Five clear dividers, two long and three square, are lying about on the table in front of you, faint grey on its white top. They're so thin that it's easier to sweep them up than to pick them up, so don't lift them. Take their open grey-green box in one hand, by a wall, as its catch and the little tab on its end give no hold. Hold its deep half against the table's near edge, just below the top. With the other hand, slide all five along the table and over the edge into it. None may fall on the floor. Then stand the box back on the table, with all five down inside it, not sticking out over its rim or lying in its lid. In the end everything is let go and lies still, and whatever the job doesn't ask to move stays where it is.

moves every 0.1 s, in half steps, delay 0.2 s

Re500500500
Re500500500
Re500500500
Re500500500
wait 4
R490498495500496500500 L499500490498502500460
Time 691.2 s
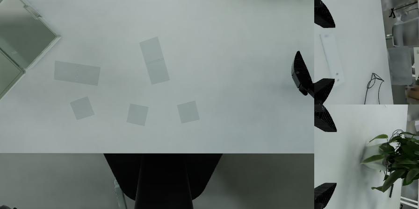C602 R578689249476557579596500529105e585600130 L408662300518557580597502476105e422625170

R481496489500492500500 L497500480496504502460
R463492478498478498500 L491504458488508507460
R448490471498466496500 L490508440483514509460e436476464
R440486468498454496500 L489522425473522516460e410462467
R434486462498446496500 L489538413463528522465
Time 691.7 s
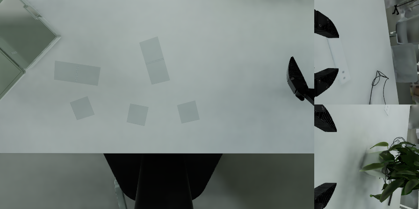C602 R571688245466557574591499542105e589598131 L407663293521563574595503470060e415622168

R436484462498442494500 L493548414459532523478
R438486462496440494500 L493554418457534523490
R440486466498438494500 L491562422459532523500
R440486470500438494500 L489566425461532520500
R440486470498438494500 L492562434467526516500
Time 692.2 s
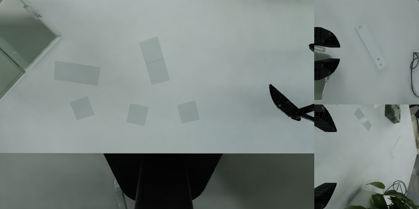C602 R554684235436561546556498582105e602593139 L404675272522589541583505444025e394611166

R440484468498438494500 L491554446475518514500
R436482470500440496500 L496538462484510507500
R434482468500442496500 L497524476492506504500
R438482472500452496500 L497510490
R442484475500462496500 L498506494
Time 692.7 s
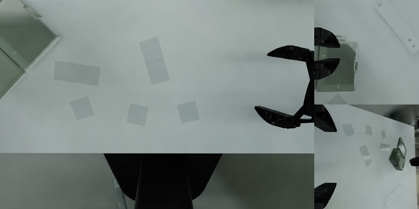C602 R539681225425566504505499600105e611592154 L403686260518596520573500432024e386605170

R457488481500476498500 L496502498
R469490490500486500500
R488498495500492500500
R496498500
R500500500
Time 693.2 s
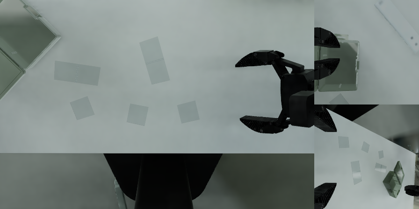C602 R529678221426567489484499599105e612595161 L403687259518596519573500431024e386605170

hold
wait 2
R500500498500500500460 L492500500
R500500500500500500460 L484498501498500502500
R500500500500500500460 L462500498492502506500
R500500500500500500460 L446502499489506509500
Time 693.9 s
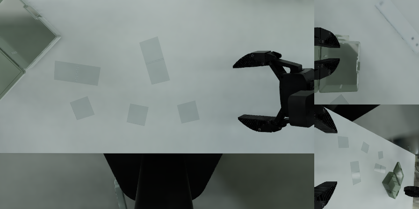C602 R529678221426567489484499599086e612595162 L401687259517597519573501431024e385604171

R500500500500500500468 L444518503491506511500
R500500500500500500479 L454534505491504511500
R500500500500500500490 L478552503492502504500
L494558508
L506552504
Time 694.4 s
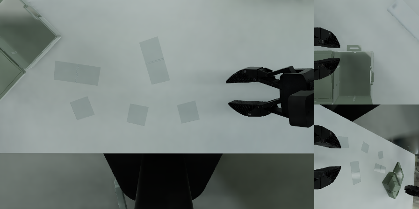C602 R529678221426567489484499599039e612595162 L389693260510599510570501428024e383602177

L506540504
L506534506
L506534504
L508528504
L506522504
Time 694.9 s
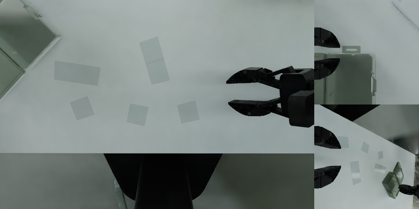C602 R529678221426567489484499599039e612595162 L390704261510599510570500428024e387606180

L504512504
L504504500
hold
L504500502
L504500502
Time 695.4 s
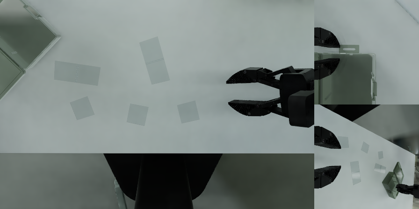C602 R529678221426567489484499599039e612595162 L391707261510599510570500428024e388607181

L504500502
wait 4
L500500500500500500476
L500500500500500500476
L500500500500500500484
hold
hold
hold
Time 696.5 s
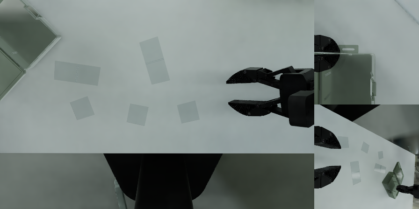C602 R529678221426567489484499599039e612595162 L391707261510599510570500428002e388607181

L500490500
L500480498
L500456492
L499438488
L508442467502496500499
L517454443502492500499
L526478408498484498499
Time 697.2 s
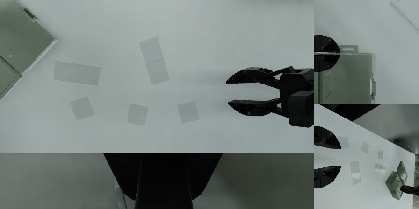C602 R529678221426567489484499599039e612595162 L391696258510599511571501430002e386604174

L529492390498478498499
L538500373498470496499
L538500369500466498499
L536498370500464498499
L536498368498462496499
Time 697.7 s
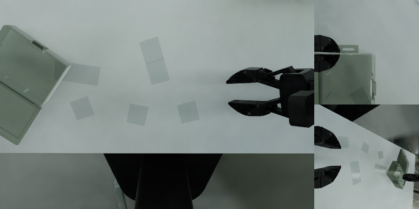C602 R529678221426567489484499599039e612595162 L399694231508599513585500447002e392603151

L532498370498462498499
L534498370498462498499
R492506496 L534498368498462498499
R484510493500498500500 L534498368498464498499
R461520486498494500500 L532498366498468498499
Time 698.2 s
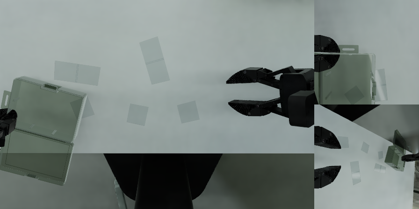C602 R529678221427567489484499599039e611596162 L409694199505599514598498478002e416597122

R447530481498490500500 L532498366498470498499
R422540473500482504500 L534498364496478500499e536374438
R412548469500478504500 L530498362496488500499
R402550468498474504500 L530506368496496498499
R402552468498472504500 L531514376e495410482
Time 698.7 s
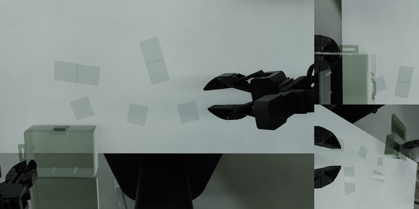C602 R514688214428567479472499596039e603606165 L417694168502599517600498500002e436576105

R404554472498476504500 L525540410e480466495
R408556470498478504500 L518564433
R422550475500484502500 L512584471
R439544480500492500500 L506596492e461572520
R461532488 L500584504e449566523
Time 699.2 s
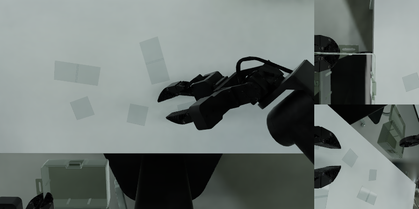C602 R492702206433565464452499588039e587619173 L422706147503599514600497501002e433567103

R478522493 L500568502
R492512500 L502546500
R498504500 L500530502e467522514
L500516500e467508510
L500506498
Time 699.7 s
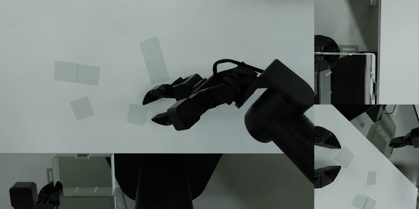C602 R487707204433565463451499587039e580622175 L422721148503599515600497502002e427579107

hold
hold
hold
R488506497 L498500504
R477512491 L499500510
R475512489 L499500514e467502510
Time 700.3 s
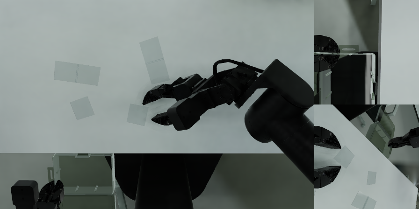C602 R486707204433565464452499587039e579622175 L422722148503599514600497501002e423579108

R483514491 L497500518e459502513
R492514496 L501500510
R496514498 L504498506
R500508502 L502498506
R502506502 L500498506e486500505
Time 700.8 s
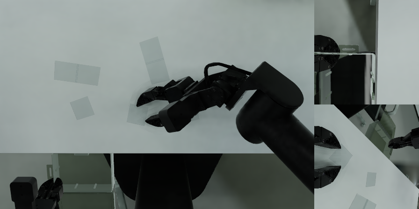C602 R482710202433564463451499587039e577623176 L422722150503599514600497501002e419580109

R504506500 L500498506e486500505
R504506500 L500498506
R504506500 L502500504
R504506500 L502500504
R504506500 L502500504
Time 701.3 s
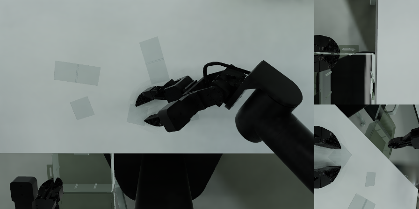C602 R482710203433564463451499587039e576623176 L422722150503599514600497501002e417580110

R504506500 L500500504
R504506500
R504506500
R504506500
R504506500
R504506500
R504504500
R504502500
R498502496
R491500489
R481500481
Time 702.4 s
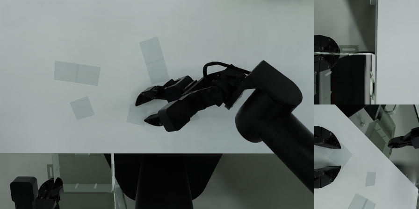C602 R482710203433564463451499587039e576623176 L422722150503599514600497501002e417580110

R474500474
R472500474498498500500
R472500474
R470500476498496500500
R470500474
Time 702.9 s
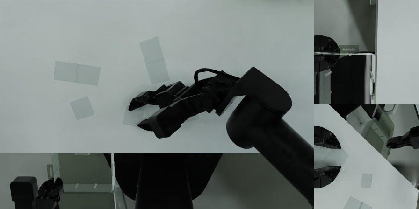C602 R476710199433565463451499587039e573624174 L422722150503599514600497501002e417580110

R472500476
R473500478
R472500476500498500500
R472500474e490502507
R472500474498496500500e491502509
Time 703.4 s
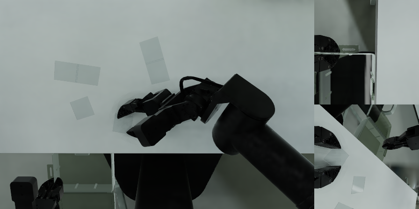C602 R469710194434565462449499586039e569625173 L422722150503599514600497501002e417580110

R475500478
R473500482
R473500480500498500500
R472500476500496500500
R472500476e487502511
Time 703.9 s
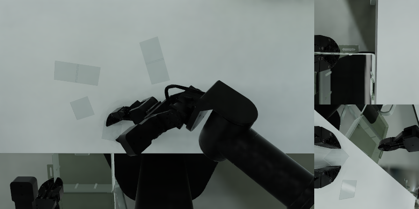C602 R462710189435564460447499585039e566626174 L422722150503599514600497501002e417580110

R472502476498498500500e489502513
R475502478500496500500
R473500478
R475502478500496498500
R474502474
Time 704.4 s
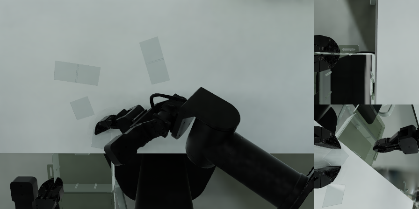C602 R455710184435564459445498584039e562626175 L422722150503599514600497501002e417580110

R474502474
R476502471498498500500e491502511
R478502467e491502513
R482502467
R484502461500496498500
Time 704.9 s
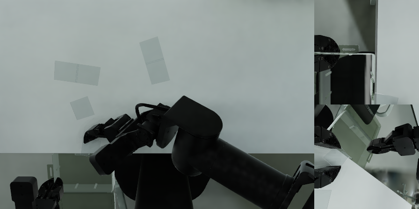C602 R448710177436564457444499583039e558627174 L422722150503599514600497501002e417580110

R485500455
R483500453
R492486460
R502472466e524498493
R536464498e554496503
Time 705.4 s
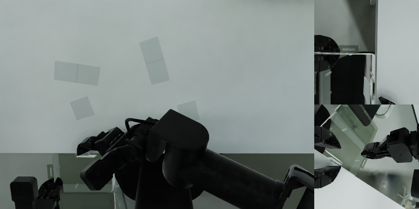C602 R445710169438565457442499582039e559626173 L422722150503599514600497501002e417580110

R566466526
R591480555
R600484562
R608490568500504502500
R608492568500506502500
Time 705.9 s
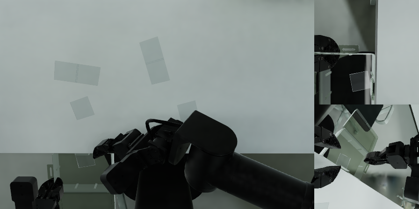C602 R462703174438565456442500581039e573623174 L422722150503599514600497501002e417580110

R608498568502508500500
R606498566502508500500
R608502566500506500500
R608504568500506498500
R610508569502508498500
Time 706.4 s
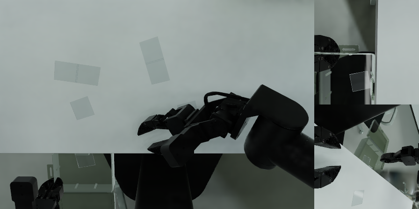C602 R489702189434563459446499584039e592616177 L422722150503599514600497501002e417580110

R608508566502506500500
R600512558502506498500
R585514553
R556512535
R534512526
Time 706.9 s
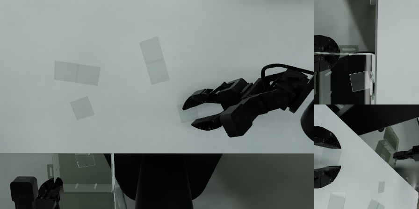C602 R514705204433564463450499587039e601610182 L422722150503599514600497501002e417580110

R511504511
R500498506
R496496502
R496496502e496506492
R496496504
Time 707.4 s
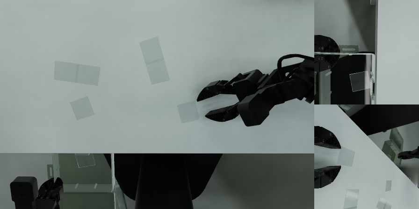C602 R519707206434565463451499587039e601609184 L422722150503599514600497501002e417580110

R496496500
hold
hold
hold
hold
hold
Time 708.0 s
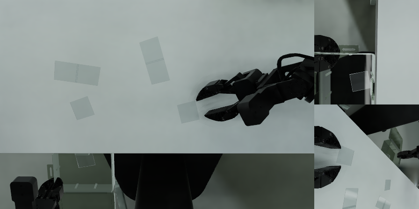C602 R519707207433565463451499587039e600610183 L422722150503599514600497501002e417580110

hold
hold
R488506495
R479512491
R481518489
R489520491
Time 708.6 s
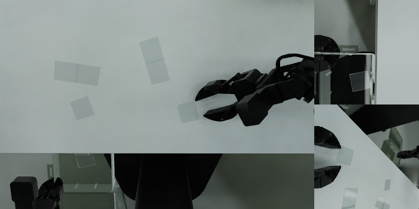C602 R517707206433565463451498587039e600610183 L422722150503599514600497501002e417580110

R494516494
R498510500
R494506500
R488502497
R478500493
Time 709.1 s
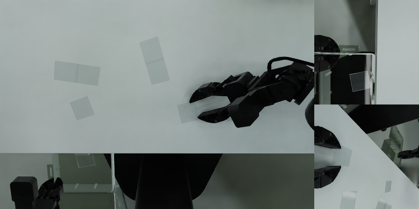C602 R515710205433565463451499587039e597612183 L422722150503599514600497501002e417580110

R473500488
R471500484
R471502484
R471502486
R471500486
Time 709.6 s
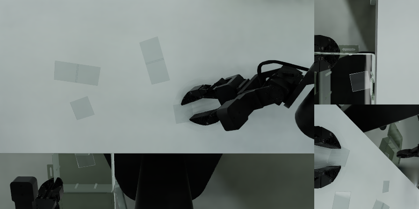C602 R509710203433565463451499587039e595614182 L422722150503599514600497501002e417580110

R471500486
R471502484
R471502486498498500500
R471502486
R471500488
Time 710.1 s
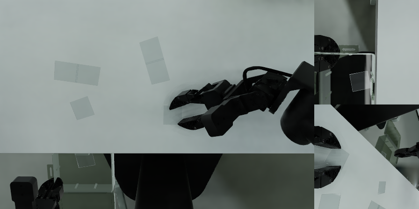C602 R501710200433564462450499587039e593615180 L422722150503599514600497501002e417580110

R473500490
R471502486500498500500
R471502486
R471500486
R471500488
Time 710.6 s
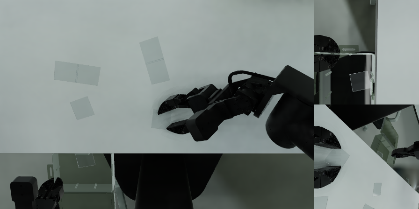C602 R494710197434564462449499586039e589617180 L422722150503599514600497501002e417580110

R471500486500498500500
R471502486
R471502486
R471500488500498500500
R471500486
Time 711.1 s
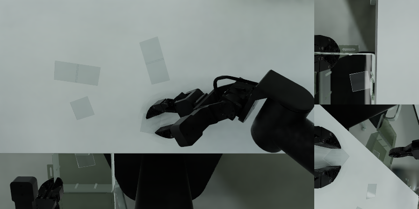C602 R487710194434564461449499586039e586619179 L422722150503599514600497501002e417580110

R471502488
R471502488500498500500
R473502486
R473502488
R471502488500498500500
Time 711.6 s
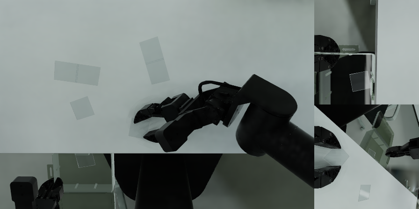C602 R480710191434564460447499585039e581621178 L422722150503599514600497501002e417580110

R471502486
R473502488500498498500
R473502490
R471502488500498500500
R473502488
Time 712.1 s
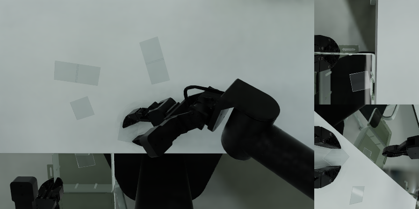C602 R472710188435565460446499584039e577623178 L422722150503599514600497501002e417580110

R473502490
R473502490500498498500
R473502488
R473504490
R473504490500498500500
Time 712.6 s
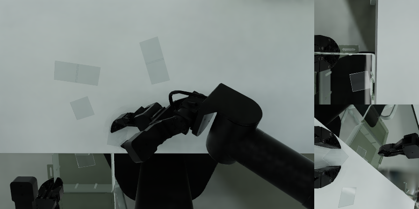C602 R465710185436564458445499584039e572625177 L422722150503599514600497501002e417580110

R475504489
R475504489
R475504489502498498500
R475504487
R475504485
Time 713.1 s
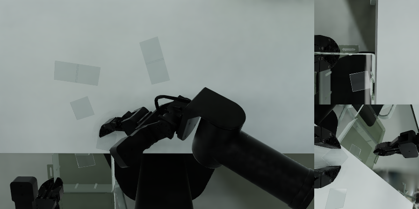C602 R458710182436564458444499583039e566626177 L422722150503599514600497501002e417580110

R475504485
R475504483500498498500
R475504481e483502511
R477504479e485502513
R479504481
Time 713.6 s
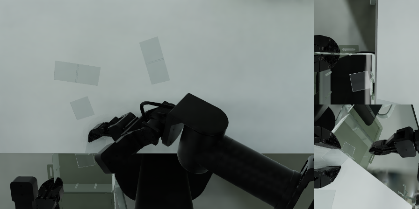C602 R451710178436564457444499583039e561626177 L422722150503599514600497501002e417580110

R480504473500498500500
R484504467
R487504459
R487504457
R488490467
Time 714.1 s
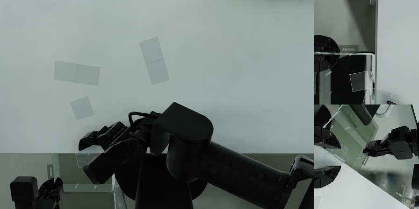C602 R445710172436564457443498582039e558627177 L422722150503599514600497501002e417580110

R490476475e506500498
R497466520e513500519
R510468562
R517482611504502496500
R520492629506504494500
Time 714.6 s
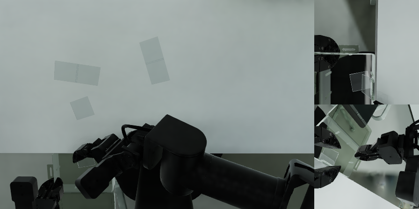C602 R444704172437564456442500582039e559627178 L422722150503599514600497501002e417580110

R521500639508504494500
R520506635507504492500
R517512621506504492500
R515516607504504494500
R512518573e491488553
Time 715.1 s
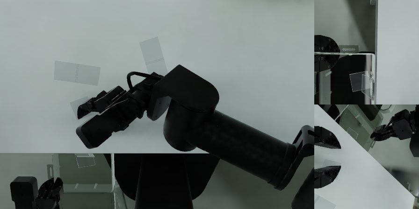C602 R449704202440569460444500583039e558626191 L422722150503599514600497501002e417580110

R509518546e496490540
R505514518
R502506506
hold
hold
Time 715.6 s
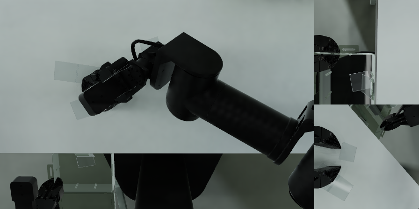C602 R450707212441570461445500584039e555624199 L422722150503599514600497501002e417580110

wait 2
R490506495502498500505
R479514487502496500505
R479516485
R486518493500496500500
R496518498e485494519
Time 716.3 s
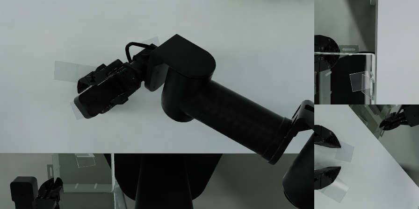C602 R447708210441570460444499583043e553624200 L422722150503599514600497501002e417580110

R500516500e493494520
R504512502
R504508502
R506506500
R506506500
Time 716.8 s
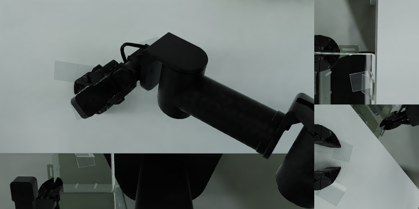C602 R445710210441570459442499582044e550623202 L422722150503599514600497501002e417580110

R506506500
R506506500
R506506500
R506506500
R506506500
R506506500
R506506500
R506506500
R506506500
R506504500
R506502500
R502502492
R497500484
R492500466
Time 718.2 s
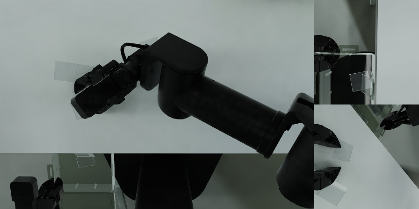C602 R446710210441570460443499582044e550623202 L422722150503599514600497501002e417580110

R487500455e502502494
R485500449e502502494
R500500500
R500500500500500500500
R500500534504506500500
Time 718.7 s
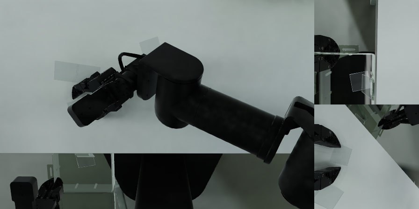C602 R444710203442570458442500581044e551623201 L422722150503599514600497501002e417580110

R498500508
R502500506
R502500506
R500500506
R504490506496500504500
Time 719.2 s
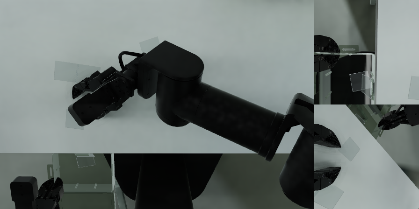C602 R444710207441570461444498583044e552623202 L422722150503599514600497501002e417580110

R506482506491500511500
R506476504489498517500
R502476504487498519500
R500484504493500510500
R496490506
R488486501
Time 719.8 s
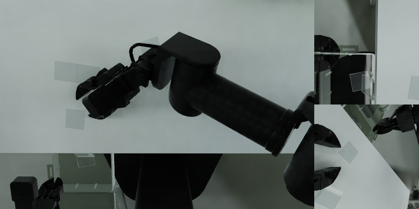C602 R448708207435561455443500582044e553623203 L422722150503599514600497501002e417580110

R492490500
R492492500
R492492500
R492492500
R494494500
R494494500
R496496500
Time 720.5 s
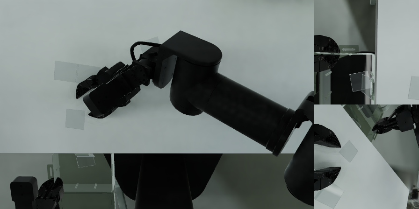C602 R447707207435561455443499582044e553623203 L422722150503599514600497501002e417580110

hold
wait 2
R500500498e498500500
R500500496e498500500
R500502494500498500500e498500500
R502504494e498500500
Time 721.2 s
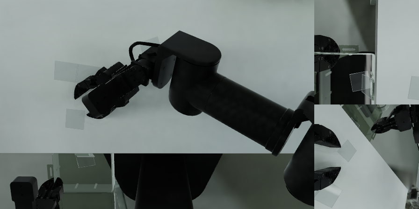C602 R446706207434560455443499582044e553623203 L422722150503599514600497501002e417580110

R502502496
hold
hold
hold
hold
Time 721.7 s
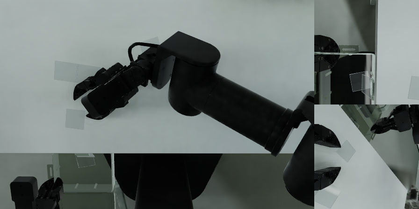C602 R446706207434560455443499582044e552623203 L422722150503599514600497501002e417580110

hold
R492508493
R481514485
R479512483
R485514485
R493514490
R496510492
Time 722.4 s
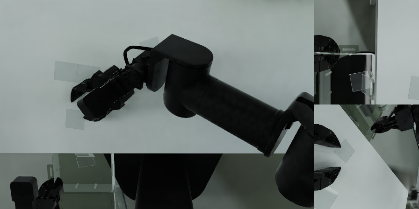C602 R443709205435561455442499582044e549623203 L422722150503599514600497501002e417580110

R495504488
R493502482e502498504
R492502470e504500502
R492502464
R492502460
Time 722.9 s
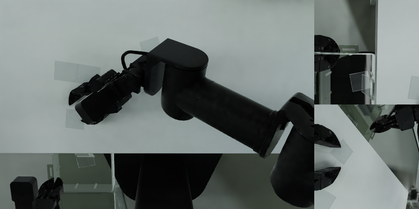C602 R441710201434560455443499582044e547623202 L422722150503599514600497501002e417580110

R491502456
R493502456498498500500
R493502454
R493502454
R495502450500498500500
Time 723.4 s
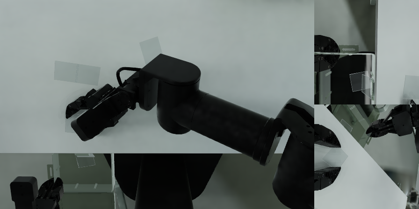C602 R439710193435560454442499581044e548624199 L422722150503599514600497501002e417580110

R497502450
R497502450
R497502448498498498500e503502490
R499502448e501502490
R499502450
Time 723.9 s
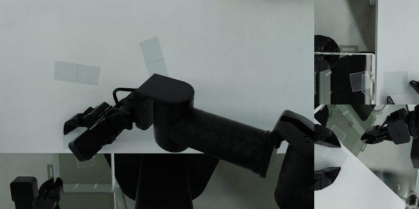C602 R437710181435560453441499581044e549625195 L422722150503599514600497501002e417580110

R497502450
R499502446498498500500
R499500448
R498488462
R500474470
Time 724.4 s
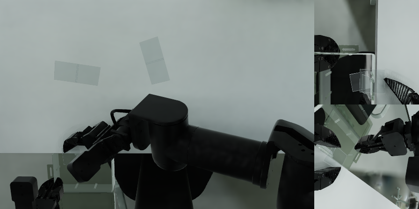C602 R436710170436560453440499580044e551626192 L422722150503599514600497501002e417580110

R505466512
R511466547
R516474597500508500500
R517482617500514500500
R522490625498526500500
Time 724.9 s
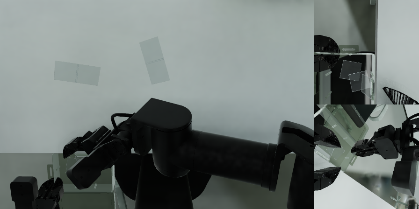C602 R439703176436560452440500580044e556625193 L422722150503599514600497501002e417580110

R520494623496538500500
R521500621494544498500
R521500615492546498500
R523502617492546500500
R523506615494546500500
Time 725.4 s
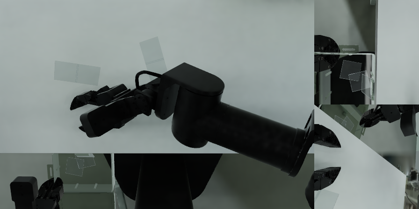C602 R444702207424559473469504595044e563624196 L422722150503599514600497501002e417580110

R522512601494536498500
R519514583494526498500e497496514
R512514559498516500500
R504512538500508500500
R499506514
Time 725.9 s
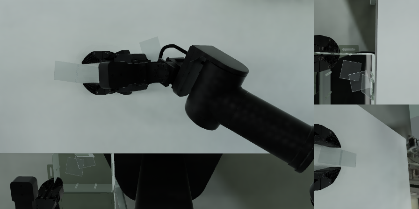C602 R449705230419559492496508600044e565624196 L422722150503599514600497501002e417580110

R498498508
R498496504
R496496504
R498496504
R498498504
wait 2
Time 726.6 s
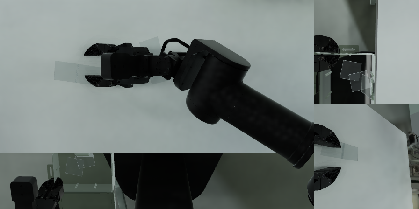C602 R449706232419559493498508600044e563624197 L422722150503599514600497501002e417580110

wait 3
R488504499500500500472
R476510497500500500472
R476514493500500500479
R484518493500500500492
R494520494
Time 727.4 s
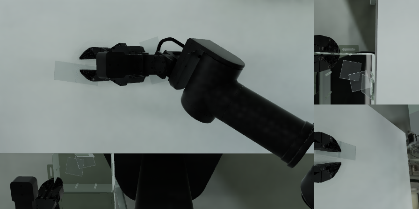C602 R446707232419558494499508600018e560624197 L422722150503599514600497501002e417580110

R500518496
R503512490e503498510
R505510482e510498507
R508510459502494496500
R506508441500494496500
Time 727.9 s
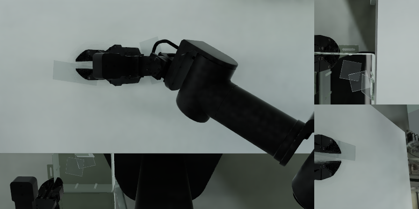C602 R444709231418557495499508600016e558624197 L422722150503599514600497501002e417580110

R505508426498492498500
R507510419498490498500
R507510419500490498500
R507510419498490498500
R507508417498488498500
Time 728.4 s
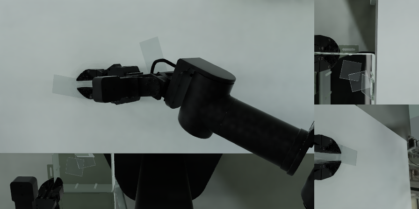C602 R444709217419558490493507600016e562625194 L422722150503599514600497501002e417580110

R507508419500488498500
R507508419498488498500
R507508419498488498500
R509508419500488496500
R507508419498488496500
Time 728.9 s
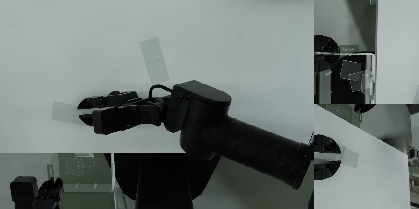C602 R444709199420558483484507598016e564625189 L422722150503599514600497501002e417580110

R507508419498490498500
R509508421500490498500
R509508417498490498500e507500488
R509508419498490498500e505500488
R511508421500492498500
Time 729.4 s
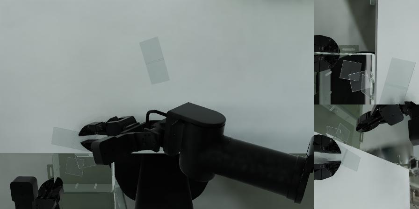C602 R444709182422558476476507597016e566625185 L422722150503599514600497501002e417580110

R509508423
R514494437
R518476461
R531468514
R543470551
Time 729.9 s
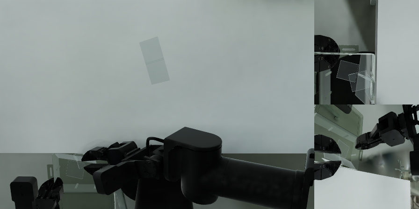C602 R446708168423559474473508596016e569625182 L422722150503599514600497501002e417580110

R558482593
R563488606
R567492610
R565494610504504500500
R565498612506506500500
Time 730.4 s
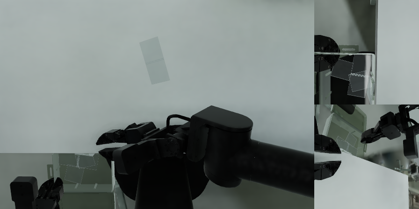C602 R460702187423558473472508596016e581621188 L422722150503599514600497501002e417580110

R567502608506506500500
R569506610506506500500
R569506610506508500500
R569508610506508500500
R569508608506506498500
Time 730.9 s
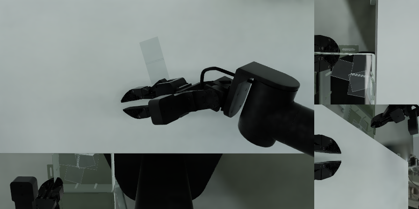C602 R475702214421558480478504597016e588615196 L422722150503599514600497501002e417580110

R569510610506506498500
R567510610504508500500
R562516596504506500500
R551514585504504500500
R533514556
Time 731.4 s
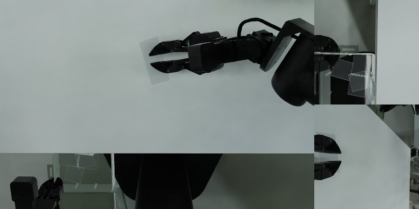C602 R491704241420558486483500598016e589613203 L422722150503599514600497501002e417580110

R522514537
R509508511
R502504504
hold
hold
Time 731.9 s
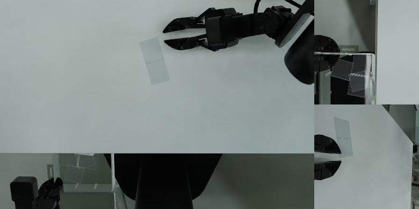C602 R496706249420559488484499599016e585613207 L422722150503599514600497501002e417580110

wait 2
R490508497
R478516493
R475518491
R483518491
R485514491
R477510489
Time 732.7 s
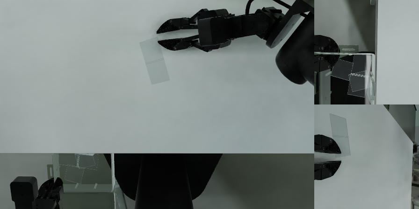C602 R492709248420558488484499599016e582615207 L422722150503599514600497501002e417580110

R471506486
R469506482
R467504482
R465502482
R465502482
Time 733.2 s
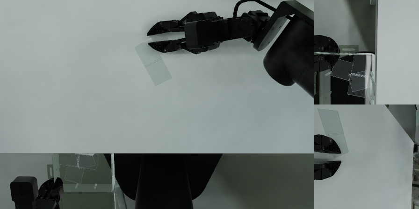C602 R485710247420559488484499599016e578616207 L422722150503599514600497501002e417580110

R467502482
R467504482
R465504482
R467502482
R469502484
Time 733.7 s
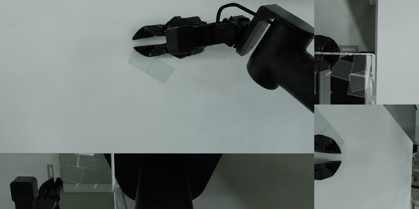C602 R477710244420558488484499599016e576617207 L422722150503599514600497501002e417580110

R489488489
R506474492
R543476487496504498500
R569480478492508498500
R584498471488508497500
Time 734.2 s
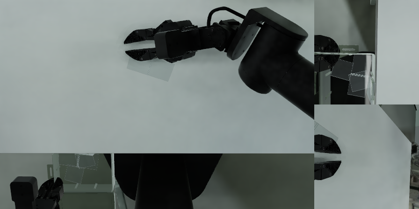C602 R476705242420558488485500599016e579616205 L422722150503599514600497501002e417580110

R580504471488508497500
R557508479492506498500
R535508486496504500500
R513504491
R510506495
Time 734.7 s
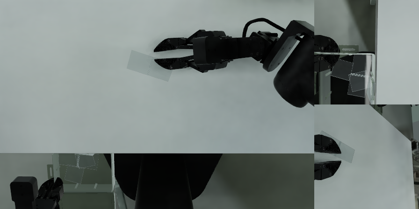C602 R492705237420558488491507599016e591613200 L422722150503599514600497501002e417580110

R504502498
hold
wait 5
R492508496500506500500
R484514493500512500500
R481514485498508500500
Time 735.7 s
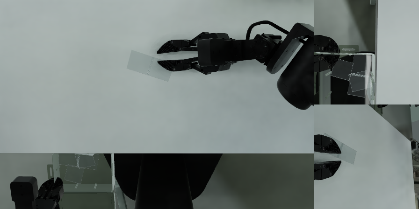C602 R493706237420559490493507600016e591613199 L422722150503599514600497501002e417580110

R483514489498506500500
R492514496
R498516496
R492508494
R487506489
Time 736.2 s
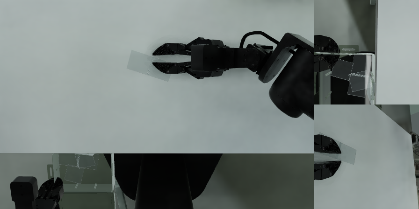C602 R490709236419558494498508600016e589615197 L422722150503599514600497501002e417580110

R474506474
R464506462500496498500
R457506453498492500500
R457506455498494500500
R457506455500494498500
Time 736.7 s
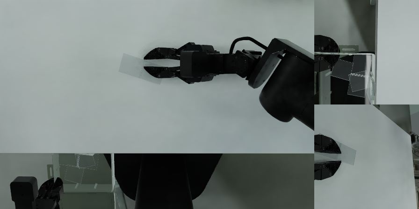C602 R483709231419558493497508600016e587616196 L422722150503599514600497501002e417580110

R459506452500494498500
R459506452498494498500
R459508452498492498500
R457506451500492498500
R459506450500492498500
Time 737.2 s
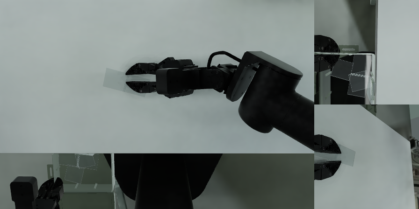C602 R471709222419558490493508599016e582619195 L422722150503599514600497501002e417580110

R461508448498492498500
R461508450498492498500
R461508448500492498500
R461508446500492498500
R460508442500490498500
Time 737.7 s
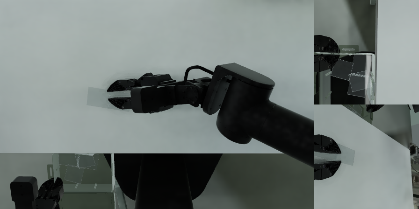C602 R460709211420558485487508599016e576621194 L422722150503599514600497501002e417580110

R462508442500490498500
R462508440500492498500
R464508436500492498500
R466508430498490498500
R470508430498490498500
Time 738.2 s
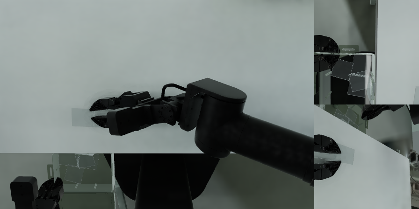C602 R449709198421558480481507598016e569624191 L422722150503599514600497501002e417580110

R476508429500492498500
R482508427500492498500
R491508422500492498500
R499510422500494498500
R505510420
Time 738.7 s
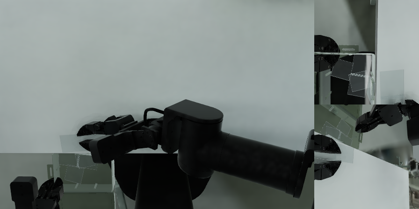C602 R442709182422558475474507596016e565625187 L422722150503599514600497501002e417580110

R507510417
R514492435
R517472455
R532444500502496500500
R552430529
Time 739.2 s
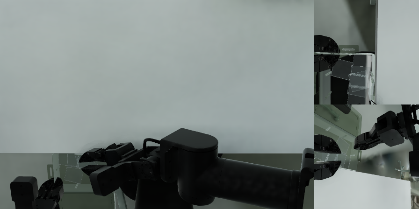C602 R444707167423559474473508596016e569625182 L422722150503599514600497501002e417580110

R568430562508492496500
R577436575511488491500
R579440583515486491500
R583448585517484491500
R575460578515486491500
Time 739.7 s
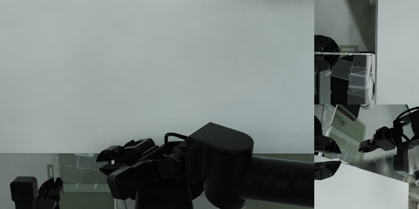C602 R462692178430565470465505594016e585618188 L422722150503599514600497501002e417580110

R567470572514490493500
R545486549508494496500
R528500532
R511500513
R504502508
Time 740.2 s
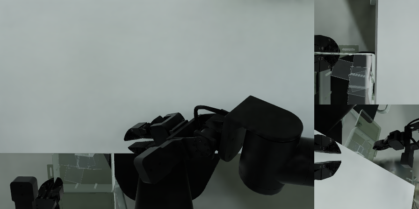C602 R477685192436570470458500591016e596610196 L422722150503599514600497501002e417580110

hold
hold
hold
hold
hold
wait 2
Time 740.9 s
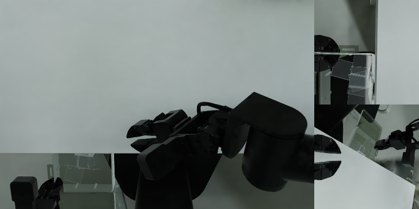C602 R477686193436571470458500591016e597610197 L422722150503599514600497501002e417579109

hold
L500500496
L501500488
L501478484
L501456480e477454491
L497432480514502501499e481422481
L499416484530504502499
L504414496538500500499
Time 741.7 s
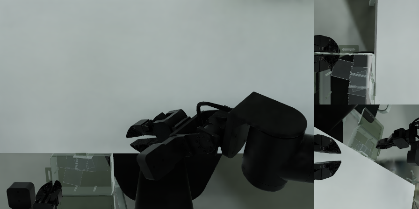C602 R477686193436571470458500591016e597610197 L422714150503598521600497500002e416573108

L498422508540500500499
L493454522534500502499e498486498
L495480544530500502499e488520507
L500498570524502501499
L501506574516502501499
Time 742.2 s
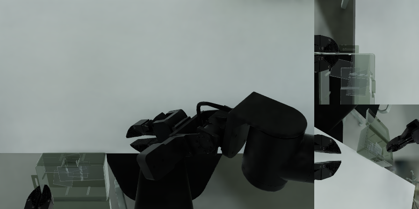C602 R477686193436571470458500591016e597610197 L422697161503582557600497499002e417563105

L499506580508500502499
L499504580
L497502584490502501499e457514521
L497502584480502501499e447516525
L499498590472502500499
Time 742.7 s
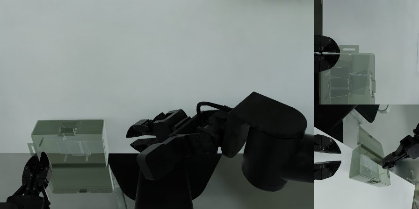C602 R477686193436571470458500591016e597610197 L422698183502580560600497500002e413572109

L499498590466502500499
L496494592466504502499
L498494560480504501499
L494496560478502501499
L494506526476500501499
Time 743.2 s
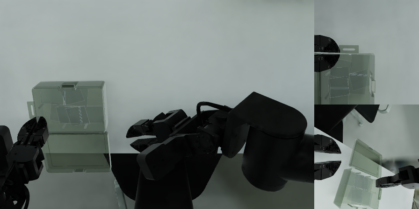C602 R477686193436571470458500591016e597610197 L422697205503592539600497499002e403586121

L490500569480502503499
L495520554462502500499
L492528565480500501499
L491540545
L498544494
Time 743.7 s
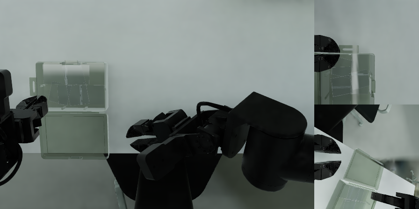C602 R477686193436571470458500591016e597610197 L421700218503599517600497500002e404606138

L499532484e479492509
L497518482e482490503
L495512480
L497510480
L497508480
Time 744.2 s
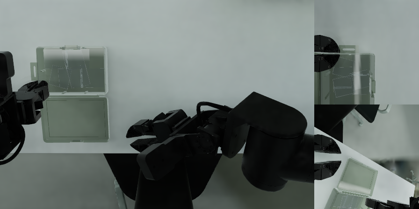C602 R477686193436571470458500591016e597610197 L422706220503599517600497501002e402609144

L497508480
L497508480
L497508482
L497506486
L498504492
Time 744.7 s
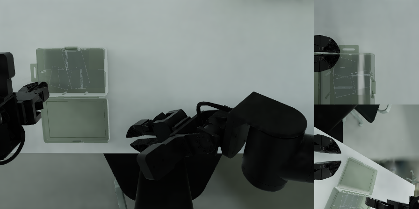C602 R477686193436571470458500591016e597610197 L422706218503599515600497501002e402609144

L498502496
hold
hold
hold
L500500498500500500526
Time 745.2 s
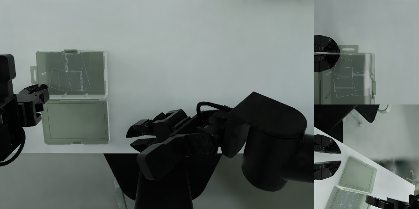C602 R477686193436571470458500591016e597610197 L421707217503599514600497500002e402609143

L500498498500500500526
L502488502502500500521
L502480506502500500508
L502460502e484486495
L500442500e481480489
L496422496
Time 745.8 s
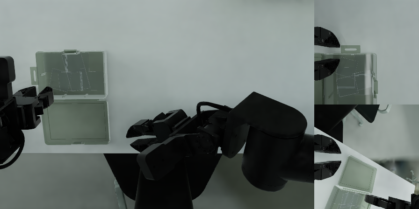C602 R477686193436571470458500591016e597610197 L422703216503599513600497500027e402608142

L498410494
L498418498e483478485
L496432500e463468492
L496454498
L498470500
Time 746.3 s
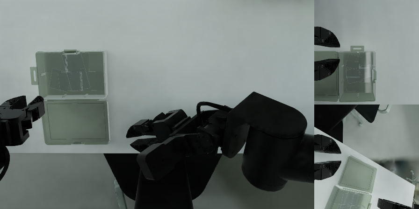C602 R477686193436571470458500591016e597610197 L422684213503599514600497500027e399603139

L498486502e476478501
L500494504e478482503
L504496502
L504496502
L502496504
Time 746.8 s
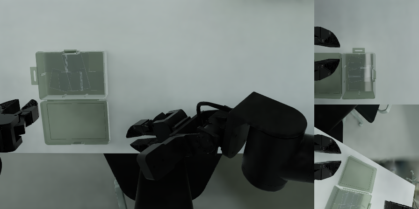C602 R477686193436571470458500591016e597610197 L421681213502599514600498500027e394599139

L502496504
L500498504
hold
hold
hold
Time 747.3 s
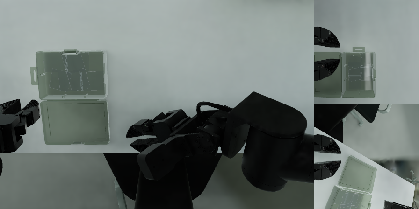C602 R477686193436571470458500591016e597610197 L421681213503599514600497500027e394599139

hold
hold
hold
hold
hold
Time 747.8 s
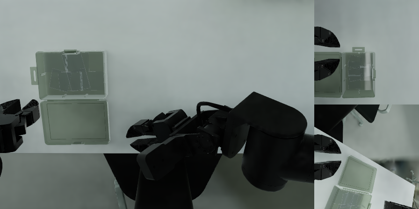C602 R477686193436571470458500591016e597610197 L421681213503599514600497500027e394599139

hold
hold
hold
hold
hold
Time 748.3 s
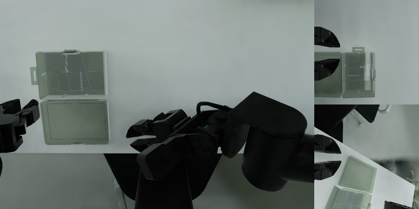C602 R477686193436571470458500591016e597610197 L421681213503599514600497500027e394599139

done
